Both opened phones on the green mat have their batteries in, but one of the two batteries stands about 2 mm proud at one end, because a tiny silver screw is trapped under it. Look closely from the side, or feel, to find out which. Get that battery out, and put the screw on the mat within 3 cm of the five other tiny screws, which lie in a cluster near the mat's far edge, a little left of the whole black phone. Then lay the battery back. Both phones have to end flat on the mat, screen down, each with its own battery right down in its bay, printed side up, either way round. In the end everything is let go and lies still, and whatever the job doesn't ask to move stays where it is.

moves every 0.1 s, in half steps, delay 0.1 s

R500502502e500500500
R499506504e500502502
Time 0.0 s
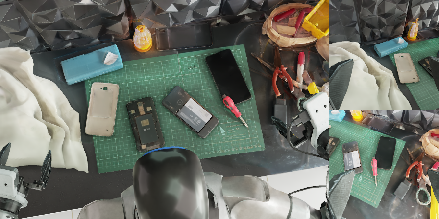C576 R564726306458561567586502552082e584722245 L428729285521525595598497479083e436749227

R497514510498500500500e501504506
R492522513496498499500e501508510
R487532518494496499500e502508512
R483538522494494499500e502510516
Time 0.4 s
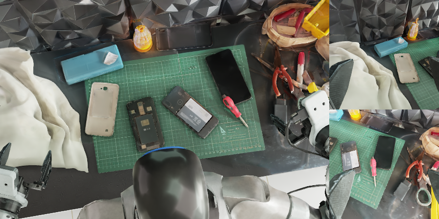C576 R564729308458562567586503551082e584723246 L428729285521525595598497479083e436749227

R478546523492494499500e501512518
R474550525492494499500e503514523
R468556526490492499500e501516524
R460560527490492497500e500516526
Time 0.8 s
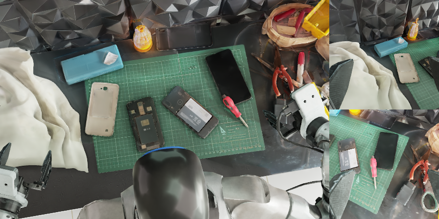C576 R561737312457564564585505552082e584725249 L428729285521525595598497479083e436749227

R456562524490490497500e500516528
R449564521490488497500e500516528
R445564518490488497500e498518530
R439564514491486495500e497516532
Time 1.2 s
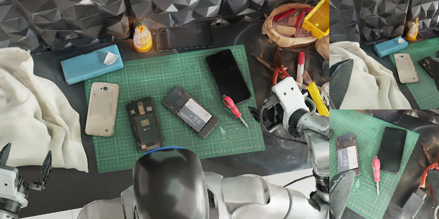C576 R555747317456568558583507556082e584728254 L428729285521525595598497479083e436749227

R434562507493486495500e497516532
R433562501493486495500e495514532
R432558496493486495500e493514531
R432554492493486495500e493514533
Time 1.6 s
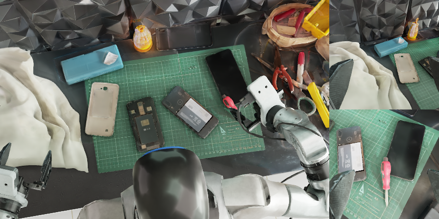C576 R545758319454572552579506561082e584731260 L428729285521525595598497479083e436749227

R433552486493484493500e493512533
R436550481493484493500e493510531
R441546477493486493500e492508529
R447540474495486493500e492506527
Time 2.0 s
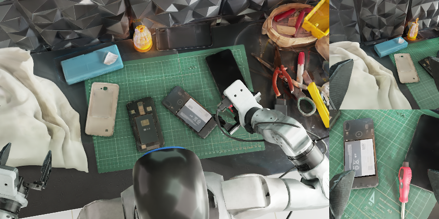C576 R535767317454576546575506566082e582734265 L428729285521525595598497479083e436749227

R452536471495486493500e492506525
R458532472497488492500e493504523
R462526472497490493500e493504523
R468522471497490493500e493502519
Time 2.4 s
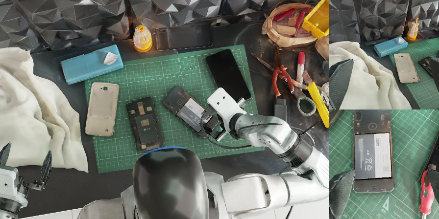C576 R528774313456580541572504570082e581735270 L428729285521525595598497479083e436749227

R473518474497490495500e495500518
R477512478499490496500e496500516
R482506483500492498500e496500512
R486500488e497500510
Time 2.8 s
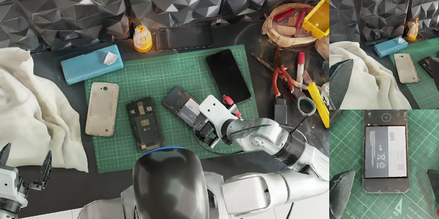C576 R525778310458583538569502572082e580735272 L428729285521525595598497479083e436749227

R489496494e499500506
R490494499
R492494501
R492492501
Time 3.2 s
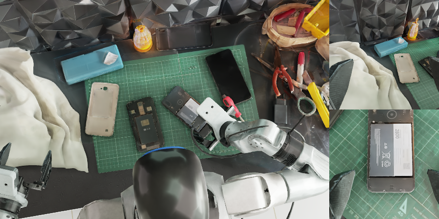C576 R524778309458583537568503573082e580735272 L428729285521525595598497479083e436749227

R492492501
R494494501
R496496499
hold
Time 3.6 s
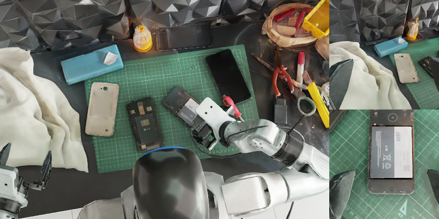C576 R523778309457582537568502574082e580735273 L428729285521525595598497479083e436749227

hold
hold
hold
R504508503500500500480
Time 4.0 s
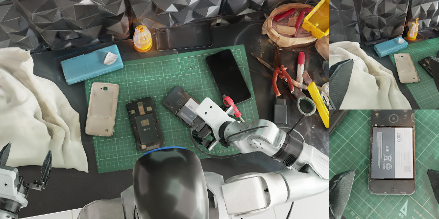C576 R523778309457582537567502574082e580735273 L428729285521525595598497479083e436749227

R504516503500500500480
R505516505500502500488
R506518503
R508518503
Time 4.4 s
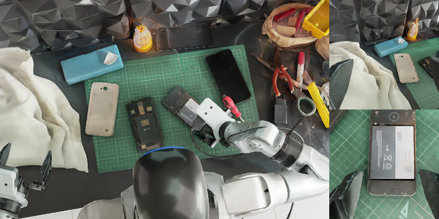C576 R523779309456582537567503574063e580736272 L428729285521525595598497479083e436749227

R506516503
R504514503
R502514500
R504516499
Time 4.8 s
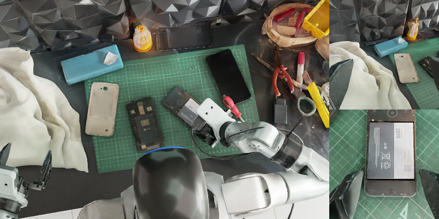C576 R523781309456582537567503574063e580737271 L428729285521525595598497479083e436749227

R504516499
R502512500
R502506500
R502504500
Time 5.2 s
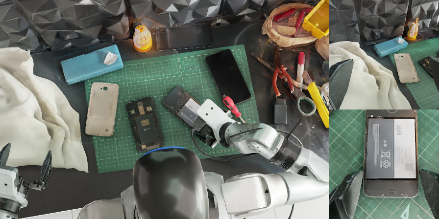C576 R524783309456582537568503574063e580737270 L428729285521525595598497479083e436749227

R502504500
R502504500
R502504498
R502504498
R502504498
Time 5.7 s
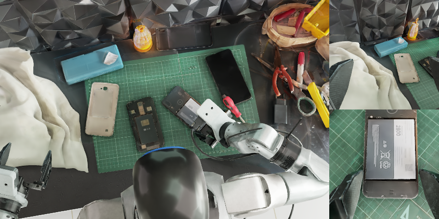C576 R524783309456582537568503574063e580737270 L428729285521525595598497479083e436749227

R502504498
R502504498
R503502496
R503502496
hold
R502502498500500500483
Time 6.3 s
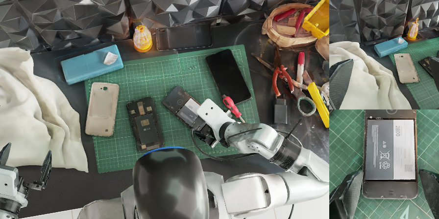C576 R524783310456581538568503573063e580737270 L428729286521525595598497479083e436749227

R502502498500500500483
R501502496498500500488
R501502496498498500488
R501502496498498500488
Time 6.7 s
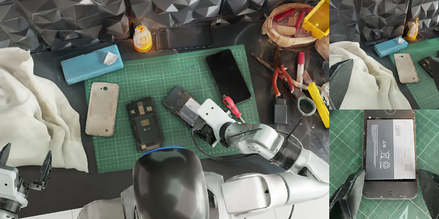C576 R524783310456581538568502573058e580737270 L428729286521525595598497479083e436749227

R495494503502498502490
R491486509506498503490
R488478514509498505490
R483470522513498506490
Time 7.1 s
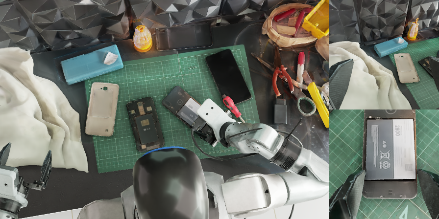C576 R524783310456581538567502574058e580737270 L428729286521525595598497479083e436749227

R483456522513498508490
R485448518511498508490
R507450519505504505490
R527458522504508503490
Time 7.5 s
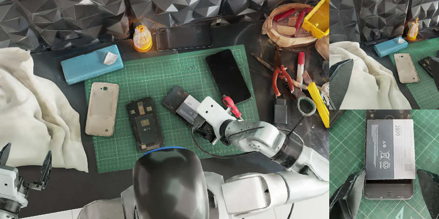C576 R523779311455580539567501575058e580735271 L428729286521525595598497479083e436749227

R550466531500514500490
R561472537498516502490
R553472540502516502490
R553474542504516503490
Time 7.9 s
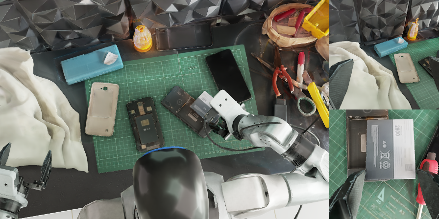C576 R533776313461584538572502570058e583729269 L428729286521525595598497479083e436749227

R551474542504514501490
R553476542504514501490e507464495
R539476538508510501490
R531478535508508501490
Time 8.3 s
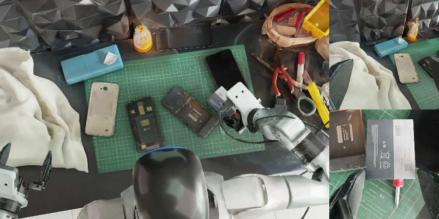C576 R543775316465586537577505563058e585723267 L428729286521525595598497479083e436749227

R523480534508508501490
R525480534508508499490
R520482529508506499490
R518482527508504499490
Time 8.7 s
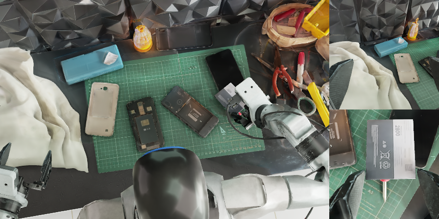C576 R547775318467587537580505560058e585721267 L428729286521525595598497479083e436749227

R514484526508504499490
R514484526510504499490
R512482526510504499490
R514482526510502499490
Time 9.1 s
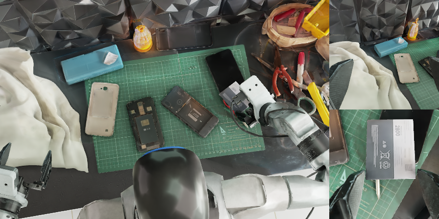C576 R550775319468588537581505558058e585720267 L428729286521525595598497479083e436749227

R510480526510502499490
R505482525510500501490
R501482522510500501490
R499482522510500499490
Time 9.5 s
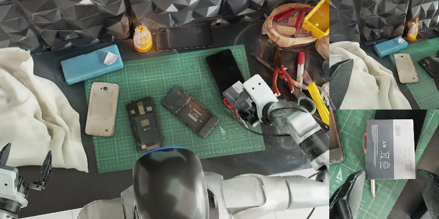C576 R552775319469588536582506557058e585720267 L428729286521525595598497479083e436749227

R499482522510500499490
R497484520510500499490
R498488516508500501490
R498490512506500501490
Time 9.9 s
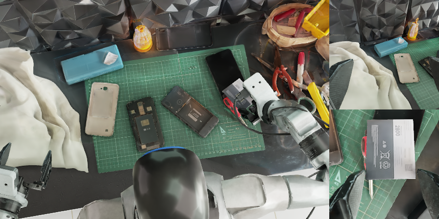C576 R552774321469587538582504557058e585720267 L428729286521525595598497479083e436749227

R499492508
R499496504
hold
hold
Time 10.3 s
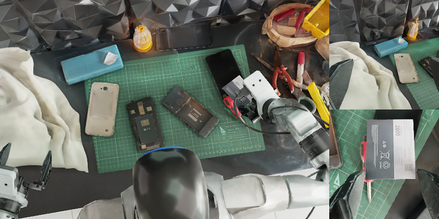C576 R552773322469586540582503557058e585719267 L428729286521525595598497479083e436749227

hold
Le500500500
L501502504500502498500e499502504
L503506508501504494500e501506508
L506510515501506490500e500510512
L505516519500508488500e502512516
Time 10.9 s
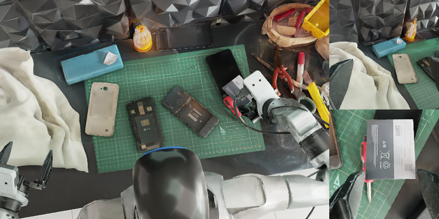C576 R552773322469586540582503557058e585719267 L429730286523524594597495477083e436749228

L508518525500510486500e501514520
L512522532500512484500e503516525
L519524537501514482500e504518529
L524526544499516480500e503518533
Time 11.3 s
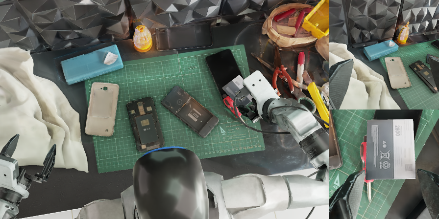C576 R552773322469586540582503557058e585719267 L431733291532520593594486471083e436752232

L531528549499520480500e503518537
L539530552497524479500e504518543
L548530557497528479500e507518548
L558530561495530481500e507516551
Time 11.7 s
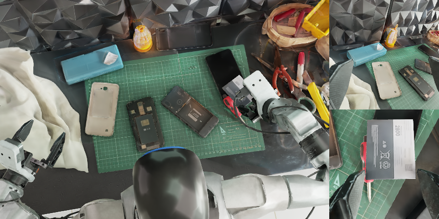C576 R552773322469586540582503557058e585719267 L436737299545515588587473459083e437755239

L570530563494534483500e510516554
L580528562494536485500e512514558
L590526561494538487500e516512561
L601524557493542491500e517508563
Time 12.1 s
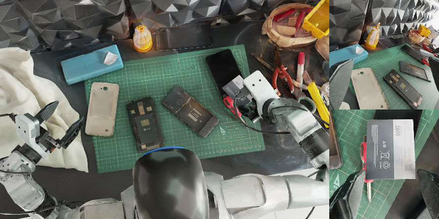C576 R552773322469586540582503557058e585719267 L448742310563511577574462444083e439758249

L612520552495544495500e519504565
L621518546494546499500e521500568
L630516539495548503500e523496568
L635516530497550510500e525492568
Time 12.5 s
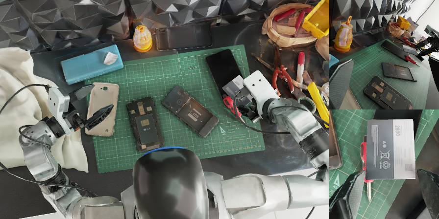C576 R552773322469586540582503557058e585719267 L467745319581511557556457429083e442759260

L639516518498552514500e527488568
L639518506499552518500e529484567
L634520495501550524500e529480565
L629524486504550529500e531476563
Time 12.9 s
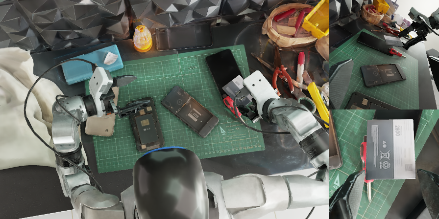C576 R552773322469586540582503557058e585719267 L489749322593518531536458417083e447757271

L622526479505548533500e534472561
L613532472509546536500e534470557
L600536468511544538500e535468552
L588542464514544540500e536466548
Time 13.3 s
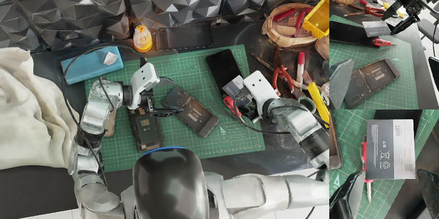C576 R552773322469586540582503557058e585719267 L509754318593536505519464409083e452752281

L574544466518540541500e536464544
L561546468520538543500e535464539
L546546472522536542500e533464535
L536546477524532542500e532464533
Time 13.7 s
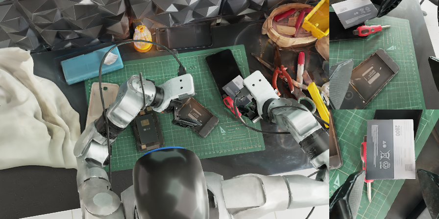C576 R552773322469586540582503557058e585719267 L520763312580558487504473404083e458747288

L525544483525530540500e530466529
L516540490525528538500e531466525
L508536497525524536500e527468522
L502532500526522532500e524470518
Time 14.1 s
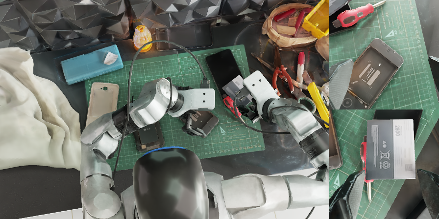C576 R552773322469586540582503557058e585719267 L523772309561578483493484402083e463742292

L499526506524520528500e522472515
L499520510523516525500e520474513
L498512512521514521500e519476511
L500506512520512517500e515480508
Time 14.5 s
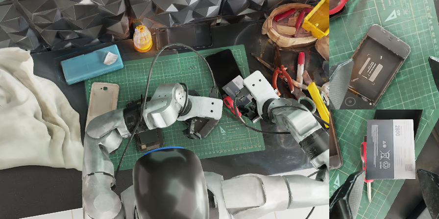C576 R552773322469586540582503557058e585719267 L522779309543589485484491402083e466738295

L500500514517510510500e511484508
L504494513513506506500e509486505
L508488511510504499500e505490505
L508484511508502499500
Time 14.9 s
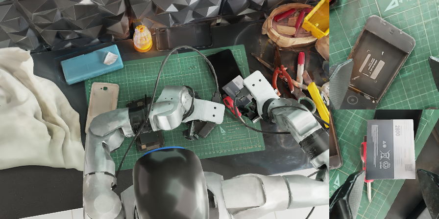C576 R552773322469586540582503557058e585719267 L520781309536593489481495402083e467736295

L511482508507502497500
L511482508505502497500
L511484506505502497500
L509486505
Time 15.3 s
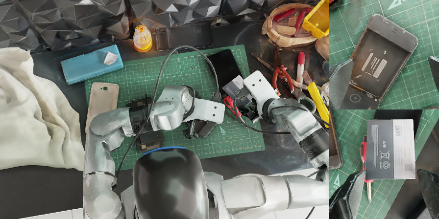C576 R552773322469586540582503557058e585719267 L521781310535593490481497402083e467736296

L508490503
L504492503
L502496500
hold
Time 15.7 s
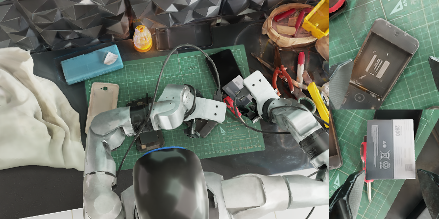C576 R552773322469586540582503557058e585719267 L521780311536593491480498402083e468735296

hold
hold
L500504500500500500460
L502506500500502500460
L502508502500502500460
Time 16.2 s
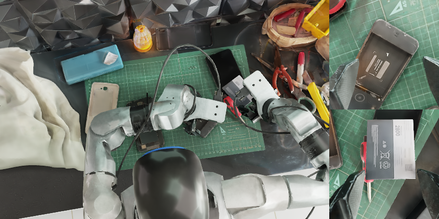C576 R552773322469586540582503557058e585719267 L522779311536593491480499402060e468735296

L502512502500502500460
L500514500500500500472
L500516500502500500488
L500514502
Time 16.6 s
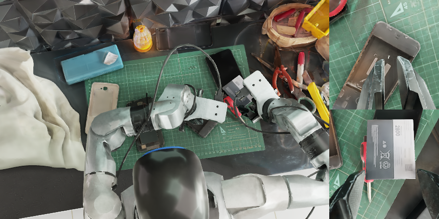C576 R552773322469586540582503557058e585719267 L522780311537592491479499402011e468736296

L500514502
L498514502
L498516502
L498516502
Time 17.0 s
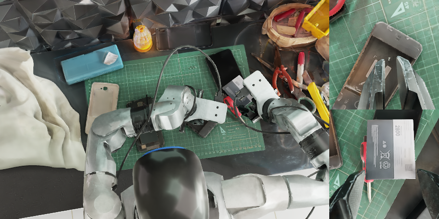C576 R552773322469586540582503557058e585719267 L523782311538592491479499402011e468737295

L495516503
L496514501
L496514501
L496514501
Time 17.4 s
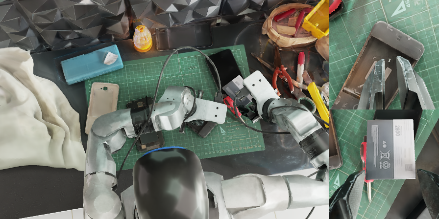C576 R552773322469586540582503557058e585719267 L523783311538592491479499402011e468737295

L496512501
L496510501
L498508502
L496508501
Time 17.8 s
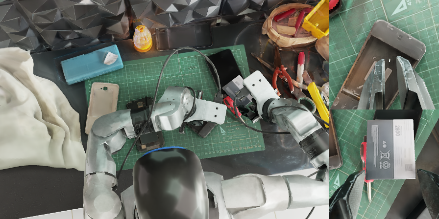C576 R552773322469586540582503557058e585719267 L523784311538592491479499402011e468738295

L496506501
L496506501
L498504502
hold
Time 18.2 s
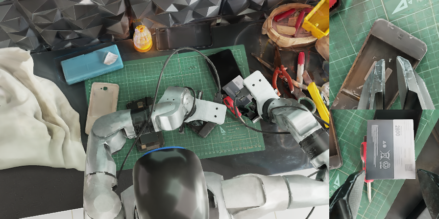C576 R552773322469586540582503557058e585719267 L522785311537592492479500402011e468738295

hold
hold
hold
L500502500500502500490
L500502500500500500490
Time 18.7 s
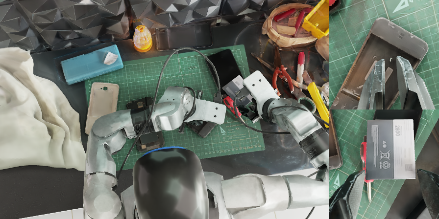C576 R552773322469586540582503557058e585719267 L522785311537592492479500402007e468738295

hold
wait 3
L504492503502500498499
L509484505505502497499
L508476513505496495499
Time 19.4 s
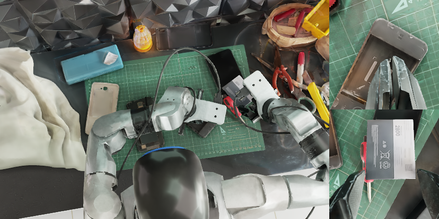C576 R552773322469586540582503557058e585719267 L522785311537593492479500402002e468738295

L508468517503492490499
L506466517501490490499
L503470523502486488499
L502476527502480488499
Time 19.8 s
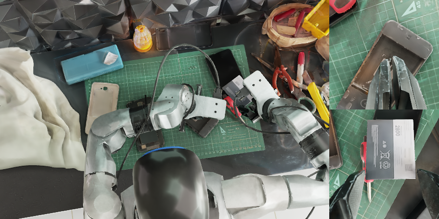C576 R552773322469586540582503557058e585719267 L523781314540591496484503401002e468737295

L502478531500478484499
L503482523500482488499
L503484525500482488499
L502488529500478488499
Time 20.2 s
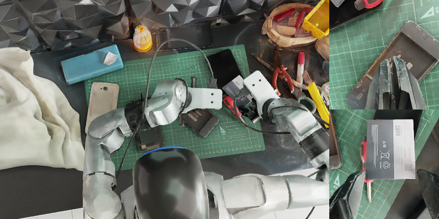C576 R552773322469586540582503557058e585719267 L522779319545589503497505400002e466738295

L502488531500476484499
L503488523500482488499
L503488523502484488499
L502490529502480488499
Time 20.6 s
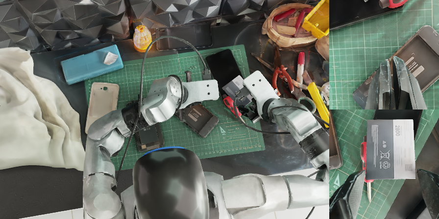C576 R552773322469586540582503557058e585719267 L521779324550586509510505401002e466740294

L501490533502478484499
L502490527502482488499
L502490527502482488499
L502492531504480488499
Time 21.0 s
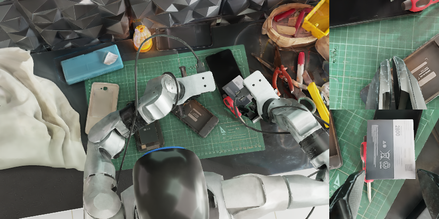C576 R552773322469586540582503557058e585719267 L521779328553583516523504403002e466742292

L501492535504476486499
L502492527504484488499
L502492527504484488499
L502494527504484488499
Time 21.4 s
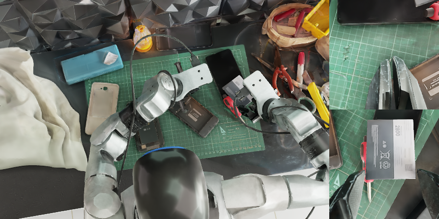C576 R552773322469586540582503557058e585719267 L520779333555580524535504406002e467744291

L502494529504482488499
L502494527504484488499
L503494519503490492499
L506494517503492492499
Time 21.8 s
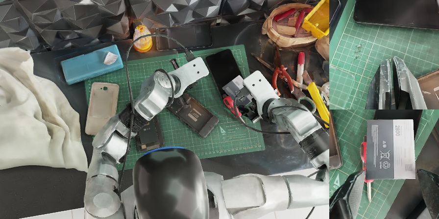C576 R552773322469586540582503557058e585719267 L519780337556577531546502411002e468746290

L506496515503492492499
L508498517503492492499
L506498515503492492499
L506496515505492493499
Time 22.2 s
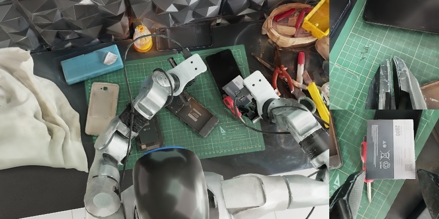C576 R552773322469586540582503557058e585719267 L519781340556575535552501414002e469747290

L506494513505494493499
L508494511505496493499
L508494511503496494499
L509494507503498494499
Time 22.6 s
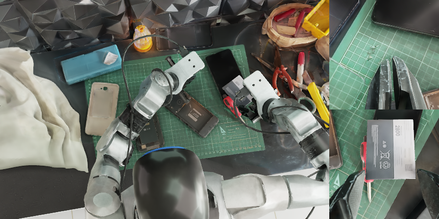C576 R552773322469586540582503557058e585719267 L519782342556573539557500418002e470748289

L509494505
L511494506505500497499
L509498505503498496499
L511498506
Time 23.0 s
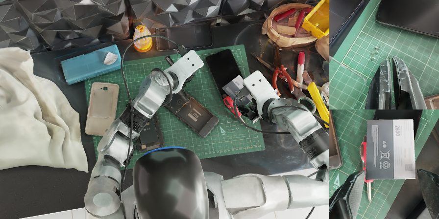C576 R552773322469586540582503557058e585719267 L518783343555573540559500419002e470748289

L509498505505500495499
L509500505505500497499
L509498505505500495499
L509498505
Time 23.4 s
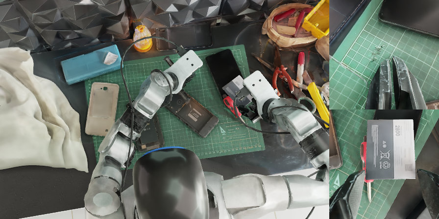C576 R552773322469586540582503557058e585719267 L518785344555572542561499421002e471749288

L512494504
L512492502
L512490500
L512488500
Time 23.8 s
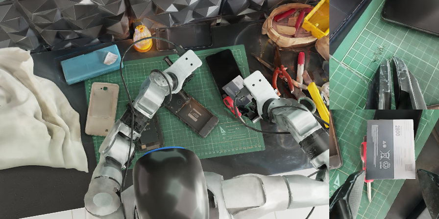C576 R552773322469586540582503557058e585719267 L518786344555572542562499421002e471749288

L512488500
L510488499
L510490499
L508490499
L504496499
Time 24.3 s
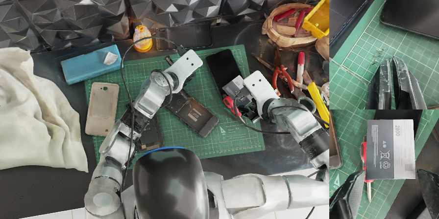C576 R552773322469586540582503557058e585719267 L519785345556571543561499421002e471749288

L504496499
hold
hold
hold
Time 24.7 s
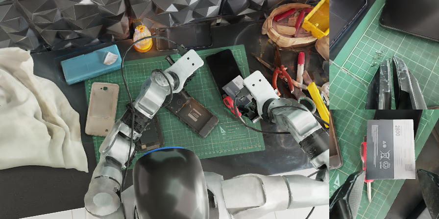C576 R552773322469586540582503557058e585719267 L519784345556570543561500420002e471749288

hold
L500506500
L500508500
L500508500500500500514
L500506500500500500509
L500506498498500500505
L498506498
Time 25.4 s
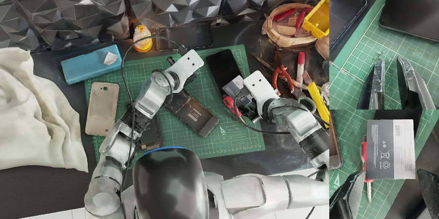C576 R552773322469586540582503557058e585719267 L520784345557570543560500420011e471749288

L498506498
hold
hold
R494500497 L498490500
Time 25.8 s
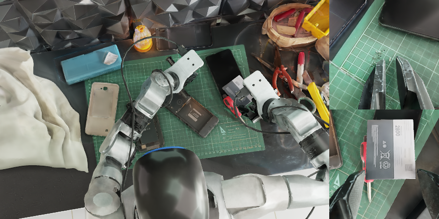C576 R552773322469586540582503557058e585720267 L519785345557570543560500420010e471749288

R489500494502498500490 L498476502
R483500492 L496466501
R481498491500496502490 L497466504
R485498494 L489470505500498498531
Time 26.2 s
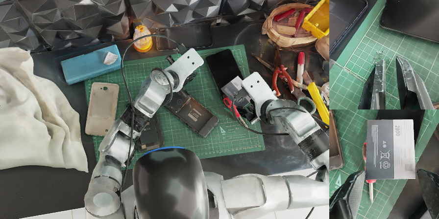C576 R551773321469586541582502558058e585720267 L519782345556571542560500420010e471748289

R485500494500496502490 L483472508500498498531
R485502492 L480468509500500498519
R485502492500496500490 L478468511
R485500492 L480468511
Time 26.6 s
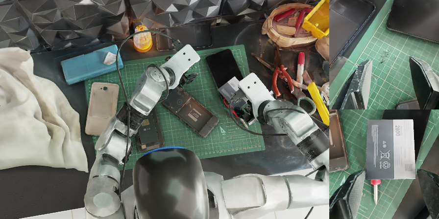C576 R549773321468586541581502559058e585720267 L516778346556571543561500420039e469747290

R487502490500496502490 L483474508
R480502487500494502490 L491484505
R472500486500492502490 L495490503
R466500485502492502490 L497492504
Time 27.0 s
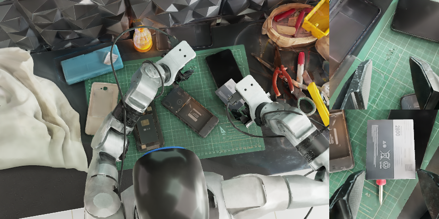C576 R546773320467585540580502561058e585721268 L514775346556571542560499420039e467745291

R472504484498494502490 L499492504
R474506482500494502490 L499492504
R472506484500492502490 L497492504
R467508479500492502490 L497494504
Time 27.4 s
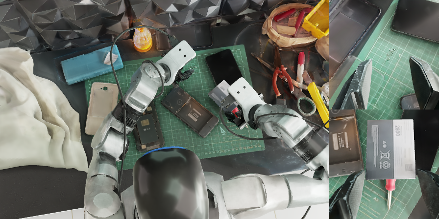C576 R542773318465585540577502563058e585722268 L514775347557571542560499420039e467745291

R464508481500492502490 L500496502
R463508476498490502490
R463508476498490502490
R465508477498492502490
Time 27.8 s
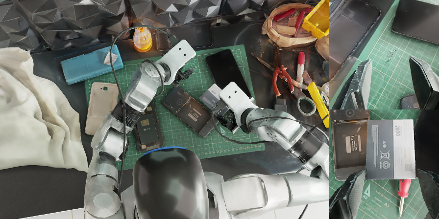C576 R537773316463584540575501567058e584724270 L514774347557570542560499420039e467745291

R467510477498492502490
R471512478498492502490
R475514480498492500490
R478514483500494500490
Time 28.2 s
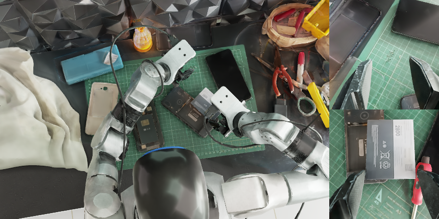C576 R532774314461583539572502569058e583727271 L514774347557570542560499420039e467745291

R480514485
R482512485500494500490
R484510488500494500490
R486510488500494500490
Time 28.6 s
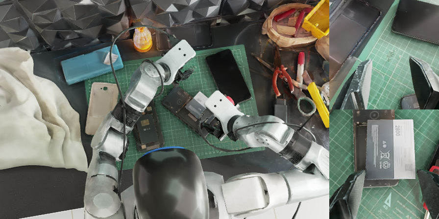C576 R528776312459583538571502571058e582730272 L514774347557570542560499420039e467745291

R486510488
R487508490
R489506490500494500490
R489506490
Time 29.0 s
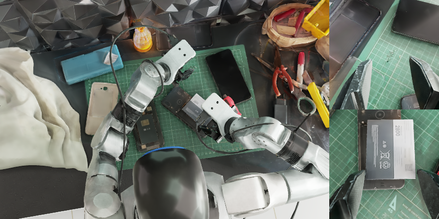C576 R527777311459583538570502572058e582732272 L514774347557570542560499420039e467745291

R489506490
R489508490
R491510493
R493510493
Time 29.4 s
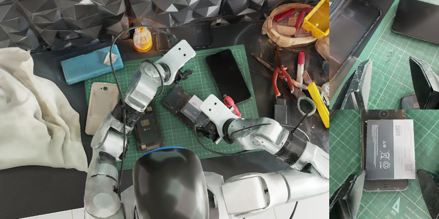C576 R526778310458583537569502572058e581733272 L514774347557570542560499420039e467745291

R493510493
R495512495
R495512493500496500490
R495512495
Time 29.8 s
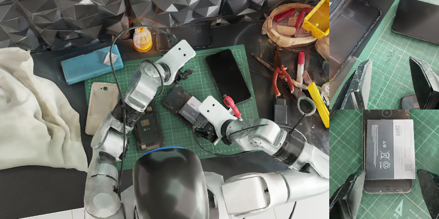C576 R525780310458583537568502573058e581734272 L514774347557570542560499420039e467745291

R495510495
R495506493
R495502495
R495502493
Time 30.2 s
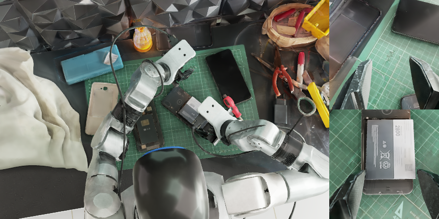C576 R525781310458583537568501573058e580735272 L514774347557570542560499420039e467745291

R495502493
R495502493
R497500495
R497500495
hold
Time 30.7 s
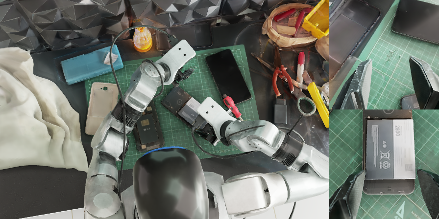C576 R524781310458583537568502574058e580735272 L514774347557570542560499420039e467745291

hold
hold
hold
R498502500502500500490
hold
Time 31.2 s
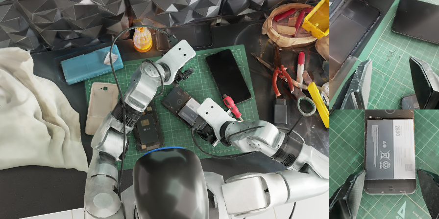C576 R524781309458583537567502574058e580735272 L514774347557570542560499420039e467745291

R498504502
R500504502
R498506502
R499506504
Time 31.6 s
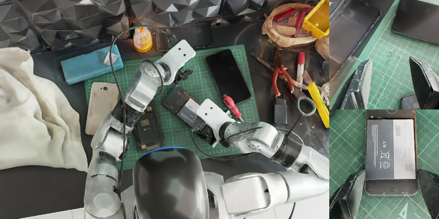C576 R524782309457582537567501574058e580736272 L514774347557570542560499420039e467745291

R499506504
R499506504
R499504504
R501502504
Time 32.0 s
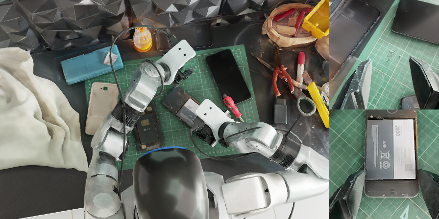C576 R523783309457582537567502574058e580736272 L514774347557570542560499420039e467745291

hold
hold
hold
hold
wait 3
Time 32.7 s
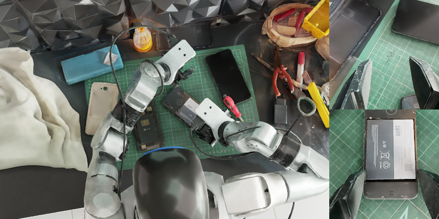C576 R523783310457582537567502574058e580737272 L514774347557570542560499420039e467745291

R500502500502500500514
R500502498500500500507
hold
hold
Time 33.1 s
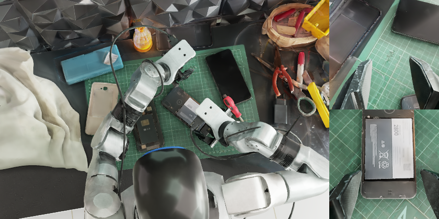C576 R524783310458582538567501574066e580737272 L514774347557570542560499420039e467745291

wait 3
R493490505504498503500
R488480512507498505500
R488446512507498505511
R493416509506498503511
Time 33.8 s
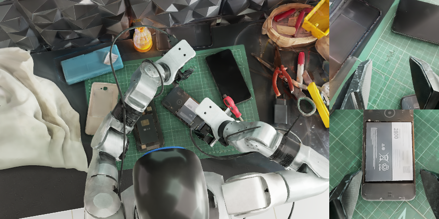C576 R523781311456581539567500574067e580736273 L514774347557570542560499420039e467745291

R498434500502498500507
R499468496
R498494498
hold
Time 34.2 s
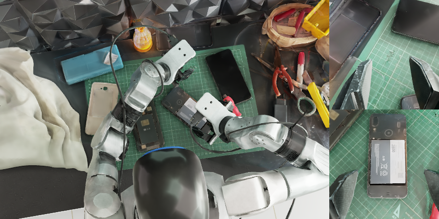C576 R522772311455580540566500575075e581732275 L514774347557570542560499420039e467745291

R504498503
hold
hold
hold
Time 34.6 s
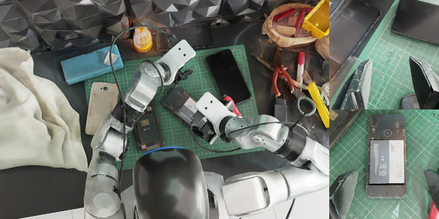C576 R522772312455580540566500575075e581732275 L514774347557570542560499420039e467745291

hold
hold
hold
hold
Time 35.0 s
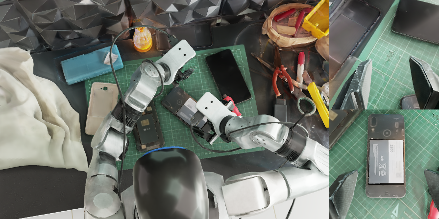C576 R522772312455580541567499575075e581732275 L514774347557570542560499420039e467745291

hold
hold
hold
hold
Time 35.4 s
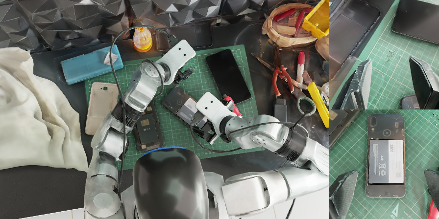C576 R522772312455580541567499575075e581732275 L514774347557570542560499420039e467745291

hold
hold
hold
hold
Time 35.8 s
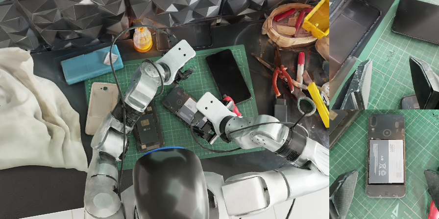C576 R522772312455580540567499575075e581732275 L514774347557570542560499420039e467745291

done
